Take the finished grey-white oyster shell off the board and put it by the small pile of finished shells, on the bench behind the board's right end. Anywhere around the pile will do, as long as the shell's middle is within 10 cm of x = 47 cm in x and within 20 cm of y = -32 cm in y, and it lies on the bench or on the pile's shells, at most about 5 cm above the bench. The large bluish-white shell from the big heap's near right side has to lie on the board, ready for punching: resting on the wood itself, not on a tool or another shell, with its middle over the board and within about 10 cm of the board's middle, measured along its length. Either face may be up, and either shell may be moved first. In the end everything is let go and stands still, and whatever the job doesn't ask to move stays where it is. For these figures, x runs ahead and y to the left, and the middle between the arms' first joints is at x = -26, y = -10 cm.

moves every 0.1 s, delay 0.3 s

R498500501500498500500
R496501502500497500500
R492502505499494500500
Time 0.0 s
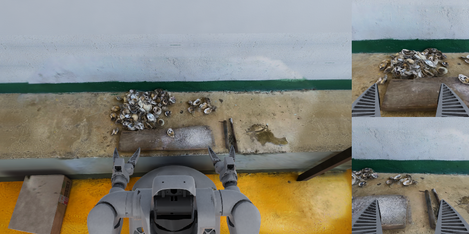C559 R563775364498535594600500503119e547726202 L433779361498538593600501501119e434724199

R489505507498491501500
R484504510498488501500
R481505512498486500500
R477507514496482499500
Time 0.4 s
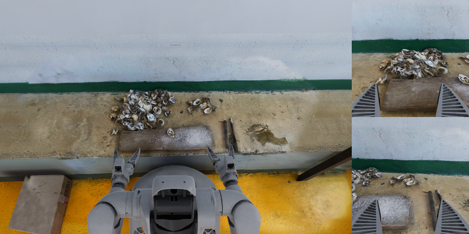C559 R560775366490535593599500511119e552731204 L433779361498538593600501501119e434724199

R474507516494480499500
R471506519493477498500
R469506521492475497500e572543572
R470505523492475495492e575532587
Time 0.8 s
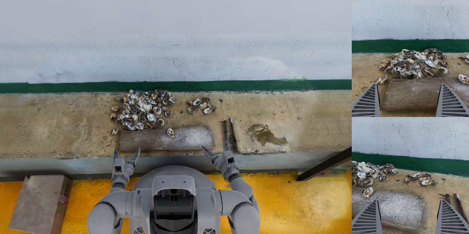C559 R551778370468541586594502534119e567744216 L433779361498538593600501501119e434724199

R472505523491475493492
R474504523491475491492
R474503523491476489500
R478502524492477487493
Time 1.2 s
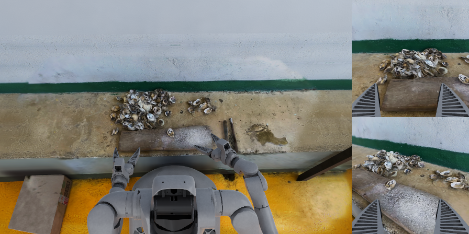C559 R537781377443552563576505565111e591756246 L433779361498538593600501501119e434724199

R481500526493477486495
R484497528495478485494
R485494532496478484500e506451598
R485492535497477483494e489453599
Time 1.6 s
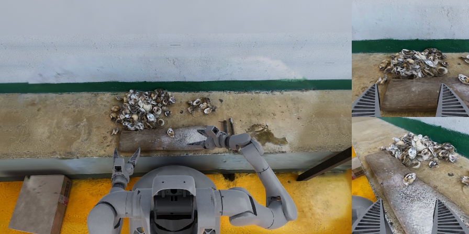C559 R523787381434569531549508587101e608751285 L433779361498538593600501501119e434724199

R482490537497475481500e474451601
R478488538499474479494e461447600
R474487539500472477500e450442596
R473485538502472477495e444440584
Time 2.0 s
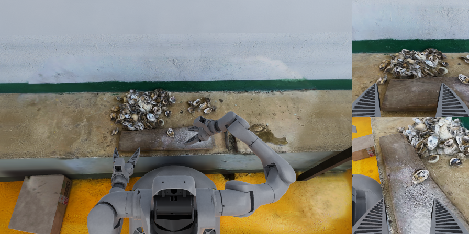C559 R515791387444582504523510597091e604736320 L433779361498538593600501501119e434724199

R474483536504474479500e442441569
R475482531506479484500
R477489523505483488500
R480497516503486490500
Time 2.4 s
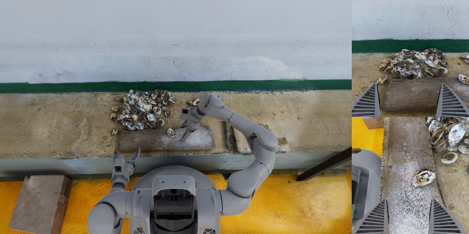C559 R508793394468594488495511599085e590722342 L433779361498538593600501501119e434724199

R481498513503488492500
R481504510502493496500
R480511508501497499500
R487516504e485495503
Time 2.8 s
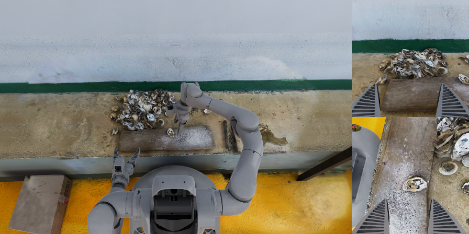C559 R500792402486598489476508597085e573709354 L433779361498538593600501501119e434724199

R492518500e492493502
R495507504
R497504501
R499503500
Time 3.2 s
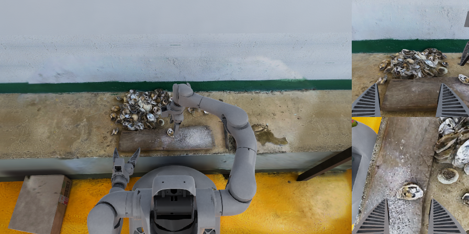C559 R496798403487598488476508597085e567707356 L433779361498538593600501501119e434724199

R499502499e499494501
R499502499e499494501
R498498502
R498499501
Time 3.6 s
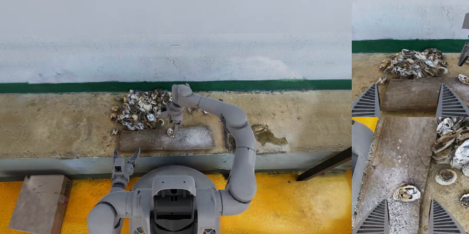C559 R495800402487598488475508597085e566706356 L433779361498538593600501501119e434724199

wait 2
R499501499
R499503498
R499507496
R499510494e500494501
R499514494e500494501
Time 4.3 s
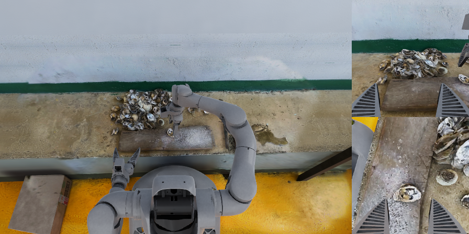C559 R495799403487599489475507597085e566705356 L433779361498538593600501501119e434724199

R497509499
R497509499
R498511497
R498511497
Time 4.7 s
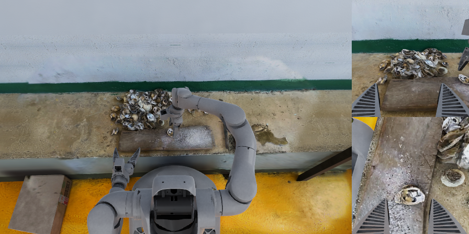C559 R495804402487599489475507597085e566705356 L433779361498538593600501501119e434724199

R499509498e497497501
R499506499500500500495e498494501
R498500503501499500495
R498500501500499500492
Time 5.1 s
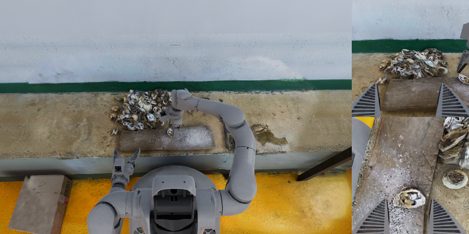C559 R495808400487598488475508597085e566705356 L433779361498538593600501501119e434724199

R499502500500500500492
R500502499500500500492
R500502499500500500492
R500501498500500500492
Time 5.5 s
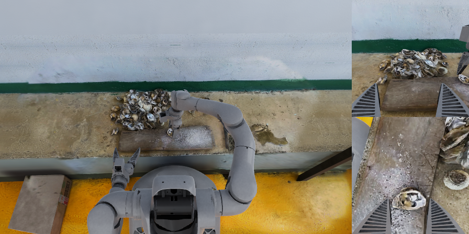C559 R494808401487599489475507597072e565705356 L433779361498538593600501501119e434724199

R500501498499500500492
R500501498499500500495
R500502498500500500495
R500499498500500500506
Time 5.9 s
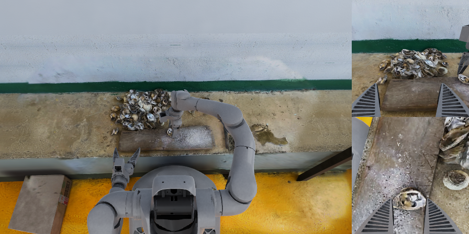C559 R494808401487599489475507597065e565704356 L433779361498538593600501501119e434724199

R500496498
R501489498
R501483499e501483502
R501480500e501480502
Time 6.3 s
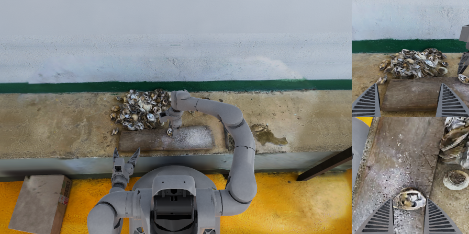C559 R494808401486599489475507596065e565703356 L433779361498538593600501501119e434724199

R501480503
R500485501
R501491500
R501496499
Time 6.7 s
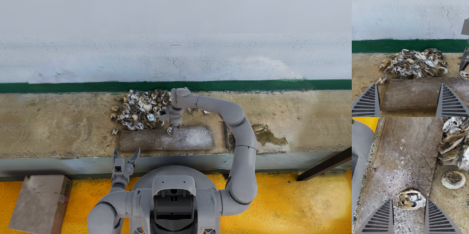C559 R494800401486598489475507597065e566698357 L433779361498538593600501501119e434724199

R501498499
hold
hold
hold
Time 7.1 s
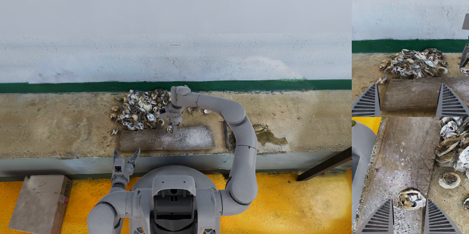C559 R494799401487599489475507596065e566697357 L433779361498538593600501501119e434724199

hold
hold
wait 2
R502500502500501500500
R504499504500503501500
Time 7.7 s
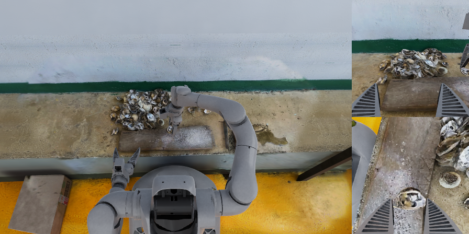C559 R494799401487599489475507597065e567697357 L433779361498538593600501501119e434724199

R509499508500508501500
R513500512501511501500
R519501516501515501500
R524501518501518502500
R530501522501522502500
R534501525501525502500
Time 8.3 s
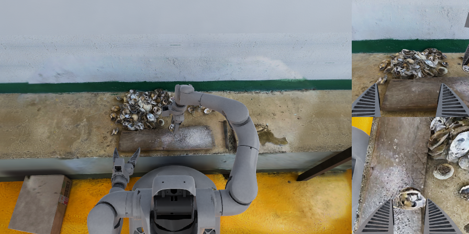C559 R499798405484598492490507599065e570697356 L433779361498538593600501501119e434724199

R536502526502527501500
R538502527502527501500
R538503525502526501500
R538503526502527500500
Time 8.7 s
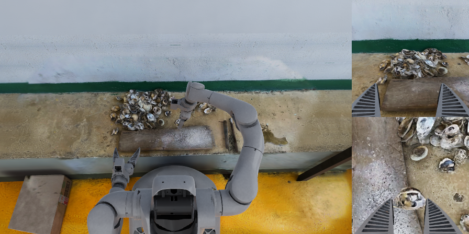C559 R512796416478598502528504596065e578700354 L433779361498538593600501501119e434724199

R537504523501526500500
R536506521501524500500
R533510518501521499500
R530513516501520499500e502507498
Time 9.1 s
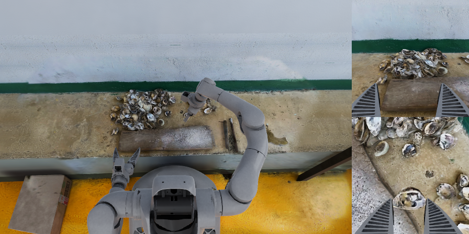C559 R523795426479597512557502582065e581704352 L433779361498538593600501501119e434724199

R524518512501518499500e502507498
R521516517503516499500
R510520513502510501500
R508527507501506500500
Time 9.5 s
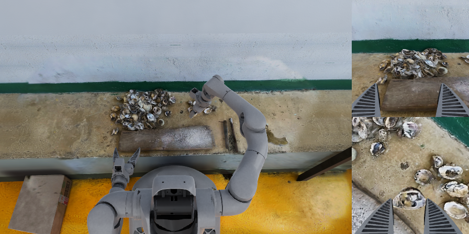C559 R534799432484597518578501563065e582709352 L433779361498538593600501501119e434724199

R504525506
R500522505e501502499
R500516505e502497500
R498505509
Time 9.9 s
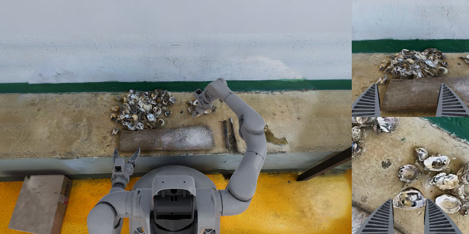C559 R538807435486597521584500554065e581712351 L433779361498538593600501501119e434724199

R498503508
R500505505
R500504504
R501503504
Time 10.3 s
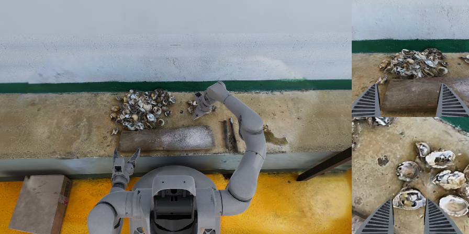C559 R538812435486597521584500554065e582713351 L433779361498538593600501501119e434724199

R501503504
R501503504
R501503504
R501502504
R501502504
R501502503
R501502503
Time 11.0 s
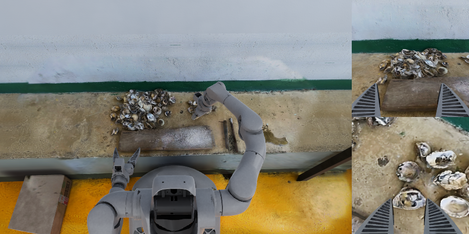C559 R537812435486597521584500554065e581713351 L433779361498538593600501501119e434724199

R502501503
R502501503
R502501503
R501501503
R501501503
R501501502
R501501502
R501501502
R501501502
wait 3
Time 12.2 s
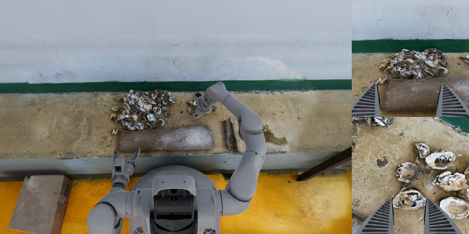C559 R538813436486597522584500554065e581713351 L433779361498538593600501501119e434724199

hold
R499500499500500500517
R499500499500500500517
R499500499500500501510
hold
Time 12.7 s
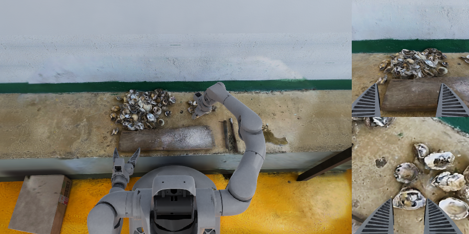C559 R538813436486597522584499554071e581713351 L433779361498538593600501501119e434724199

hold
R498499499
R498499499
R498499500
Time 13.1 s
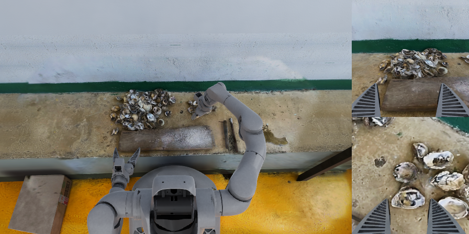C559 R538813436486596522584500554080e582713350 L433779361498538593600501501119e434724199

R498499500
hold
hold
hold
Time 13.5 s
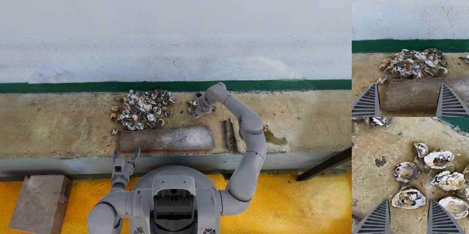C559 R538813436486596522584500554080e582713350 L433779361498538593600501501119e434724199

R499495500
R499490500
R499479500
R501470499500499499500
R495461497501496500500e507473503
R487454496502493501500e509469502
R467459497503491502495
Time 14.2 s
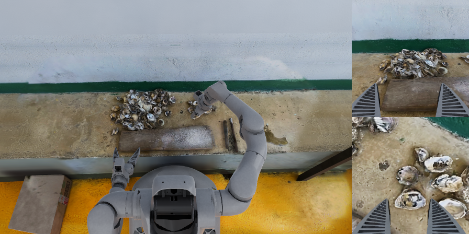C559 R537806436485596523584500554080e583710351 L433779361498538593600501501119e434724199

R450470493503490502495
R439484488503489502493
R437492487503489502500
R435496488503489503494
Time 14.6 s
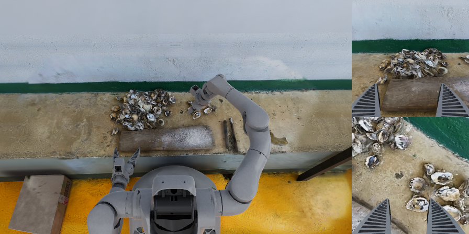C559 R524791435479595524577501564075e583702352 L433779361498538593600501501119e434724199

R434496489503489503500
R438496490503490503494
R442496492503491503500
R448497493503492503500e477497505
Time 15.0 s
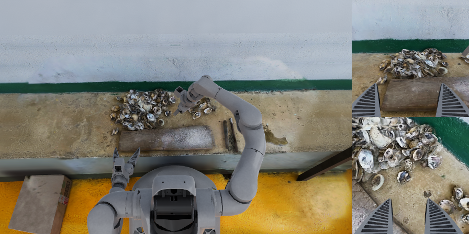C559 R499789430472593524567501575067e575702355 L433779361498538593600501501119e434724199

R451497493502493503500e478496504
R459498496502494502500
R463501498502495502500
R471508499
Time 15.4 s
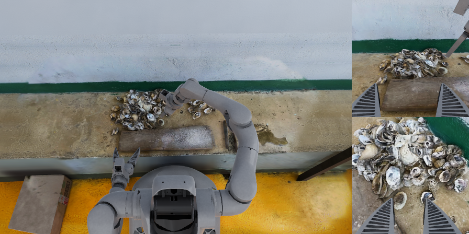C559 R477788426465591524558501582062e565703356 L433779361498538593600501501119e434724199

R476513500
R484514501
R490514501
R495512502
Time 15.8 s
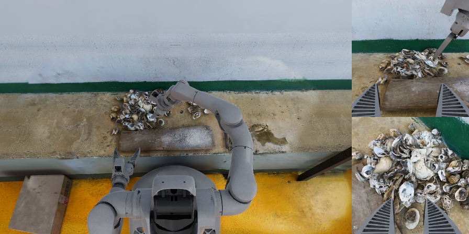C559 R465790426462589524554500584062e557703357 L433779361498538593600501501119e434724199

R497509501
R499505501
R501502500
R502501501
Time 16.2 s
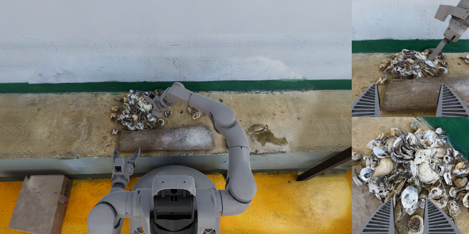C559 R461794426462589524554500584062e553706356 L433779361498538593600501501119e434724199

R502501501
hold
R502501501
R502501501
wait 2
R500502501
R499504501
R496507501
R495510501500501500500
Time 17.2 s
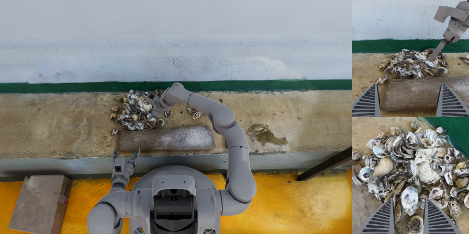C559 R462795427463590524554500584062e552706356 L433779361498538593600501501119e434724199

R494512501
R494513501
R494512501
R494510501
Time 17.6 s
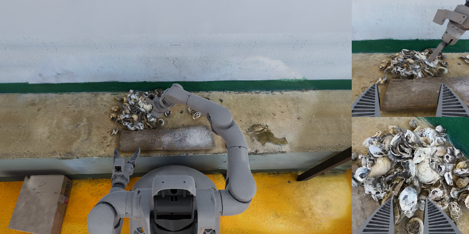C559 R461798428463590525555500584062e550708356 L433779361498538593600501501119e434724199

R495508501
R496506500
R496504499499501500495
R497503499499501500495
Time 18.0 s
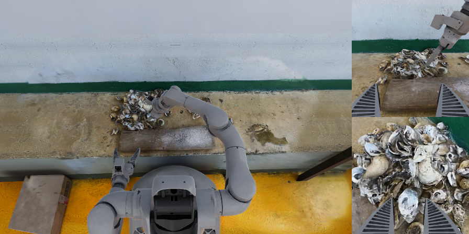C559 R459802429463590525555500583062e547710355 L433779361498538593600501501119e434724199

R498503498499500500492
R499503498500500500492
R499502499500500500492
R498501498500499500492
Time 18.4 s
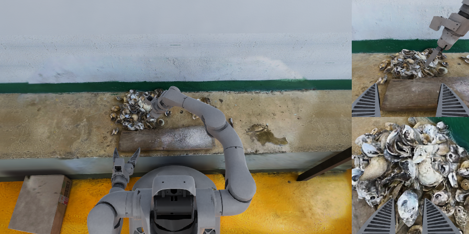C559 R458803429463590524556500583054e545711355 L433779361498538593600501501119e434724199

R498500498500499500492
R499500499500500500492
R499500499500500500492
R499500499500500500495
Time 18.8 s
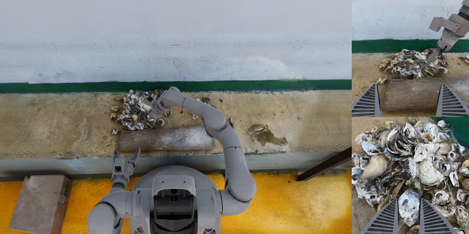C559 R458804429463590524555500583042e545711355 L433779361498538593600501501119e434724199

R499500499500500500495
R499497499500500500506
R499494499
R499488499
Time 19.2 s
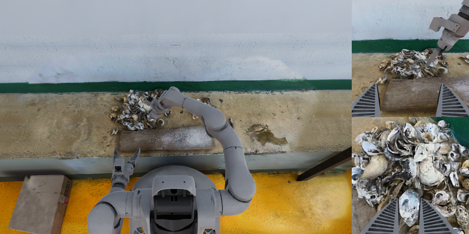C559 R458804429463590524555500583041e545711355 L433779361498538593600501501119e434724199

R499482499
R501480498
R502480498
R502485498
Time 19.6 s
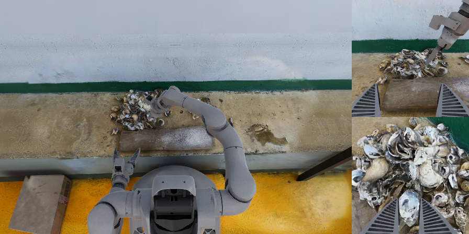C559 R458800429463589525555500583041e545709355 L433779361498538593600501501119e434724199

R502490497
R501495497
R501497497
R501499497
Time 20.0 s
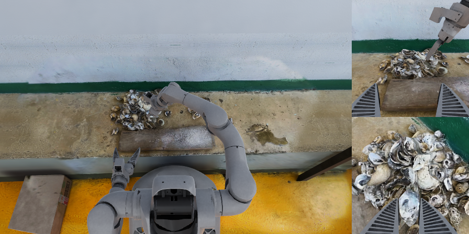C559 R458794430463589525556500583041e546706356 L433779361498538593600501501119e434724199

R501499497
R501499497
R502499497
R502499497
R502499497
R501499496
R501499496
R500499497
R501499498
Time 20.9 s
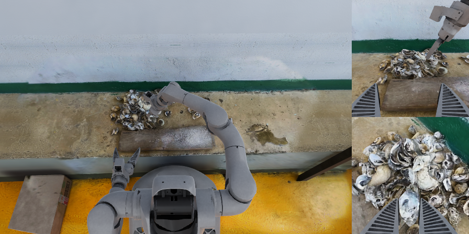C559 R458794430463589525556500583041e546706356 L433779361498538593600501501119e434724199

R500499498
hold
hold
hold
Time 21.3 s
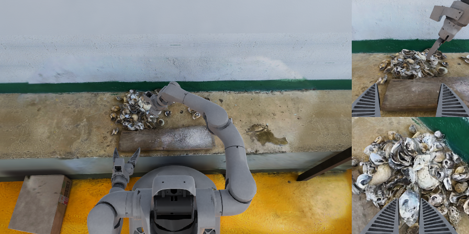C559 R458794429463590525556500583041e546706356 L433779361498538593600501501119e434724199

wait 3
R503500495499499500500
R505500491498498499500
R510501483497496498500
R515501476497494496500
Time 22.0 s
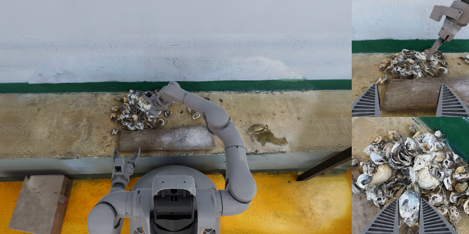C559 R458793428463590524555501584041e547705356 L433779361498538593600501501119e434724199

R524503466495492494500
R527502459494490493500
R530502458495490493500
R530501459495489492500
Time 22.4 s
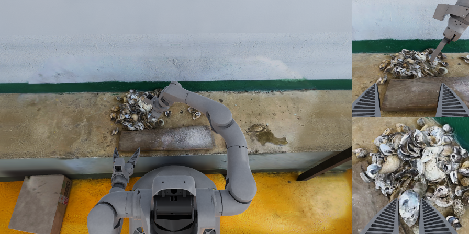C559 R463793418465592516548503588041e552702357 L433779361498538593600501501119e434724199

R528506462495490493500
R525509468496491493500
R520518475497493494500e505490500
R514523483498494495500e500494500
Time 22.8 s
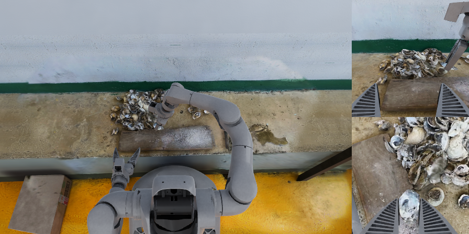C559 R474794401473596504535506593041e558698357 L433779361498538593600501501119e434724199

R500519493500496499500
R497520498
R498519499
R498515500
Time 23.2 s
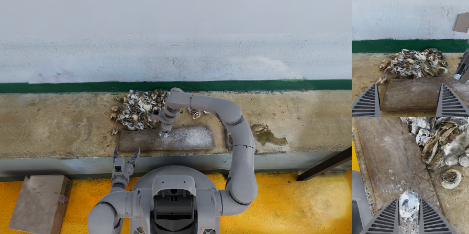C559 R480801393480598498529507596041e560696357 L433779361498538593600501501119e434724199

R497510501
R498508502e499496500
R498505503e499495500
R496499506
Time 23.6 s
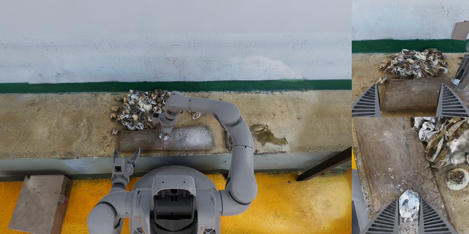C559 R480806392480598498528508596041e560698357 L433779361498538593600501501119e434724199

R497500504
R497500503
R497500503
R497500503
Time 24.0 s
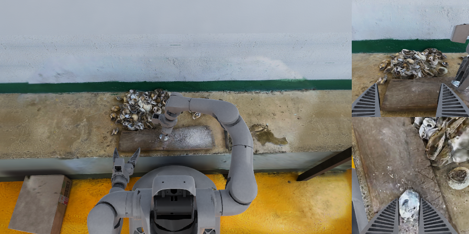C559 R481808392480598498528508596041e560698357 L433779361498538593600501501119e434724199

R497501503
R496501503
R498501502
R499501502
R499501502
R499501502
R499501502
R499501502
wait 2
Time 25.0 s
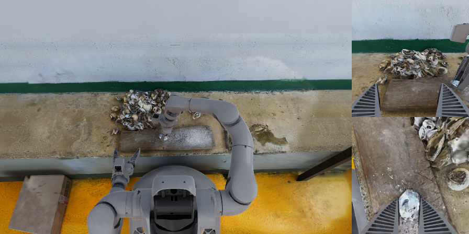C559 R480807393480598498528507596041e560698357 L433779361498538593600501501119e434724199

hold
hold
R500500500500500500516
R500500500500500500516
R500500500500500500510
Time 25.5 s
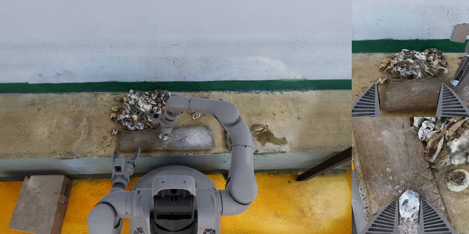C559 R480808393480598499528507596041e560698357 L433779361498538593600501501119e434724199

hold
R500497500500500500505
R501494500500500500505
R503486500500500500513e503485500
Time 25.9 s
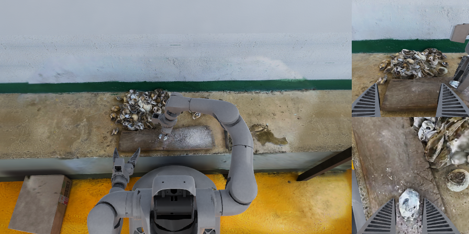C559 R480808393480598499528507596055e560697357 L433779361498538593600501501119e434724199

R504480499499500500511e504481500
R505473500500500500516
R508471499500500500512
R511472498500500500506
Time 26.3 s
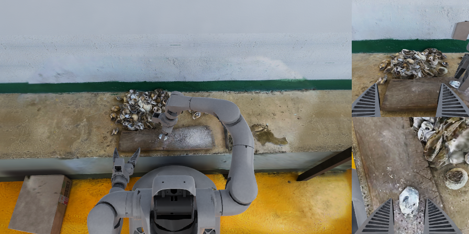C559 R481802394479598499528507596071e562693357 L433779361498538593600501501119e434724199

R513475497
R512481495
R511485495
R508489495e503485498
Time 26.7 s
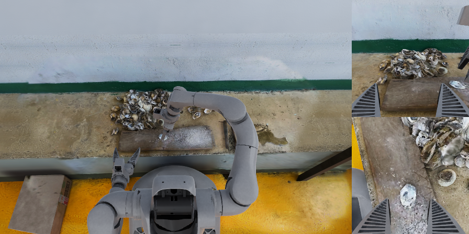C559 R484794394479598500527506596079e565687357 L433779361498538593600501501119e434724199

R506492496e500485498
R500494499
R497497498
R498499497
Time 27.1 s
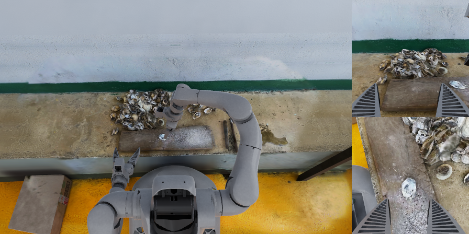C559 R488790393480598499528506596079e568683356 L433779361498538593600501501119e434724199

R499499497
R499499497
R499500498
R499500498
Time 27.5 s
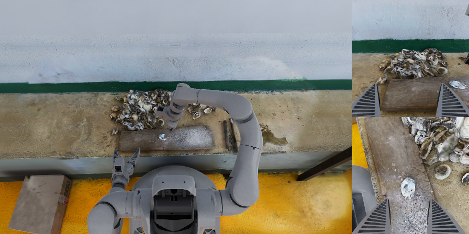C559 R488789393480598500528506596079e568681356 L433779361498538593600501501119e434724199

R499499498
R499499498
R499499498
R499499498
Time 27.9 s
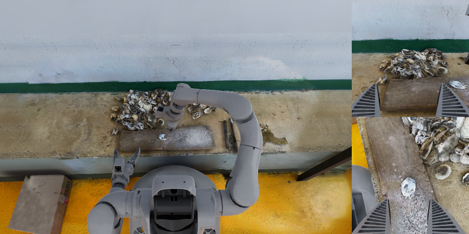C559 R488789393480598500528506596079e568681356 L433779361498538593600501501119e434724199

R499500498
R499500498
hold
hold
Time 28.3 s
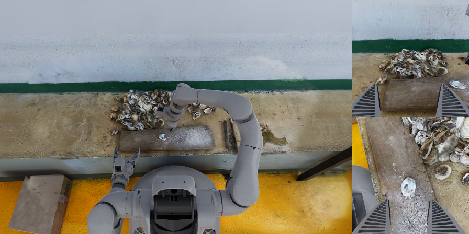C559 R488789393479598499528506596079e568681356 L433779361498538593600501501119e434724199

hold
hold
hold
hold
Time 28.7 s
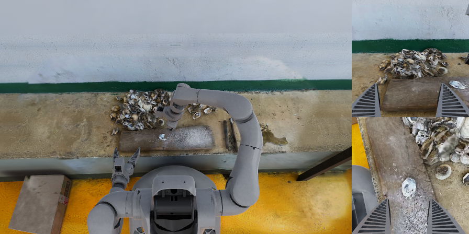C559 R488789393479598499528506596079e568681356 L433779361498538593600501501119e434724199

done
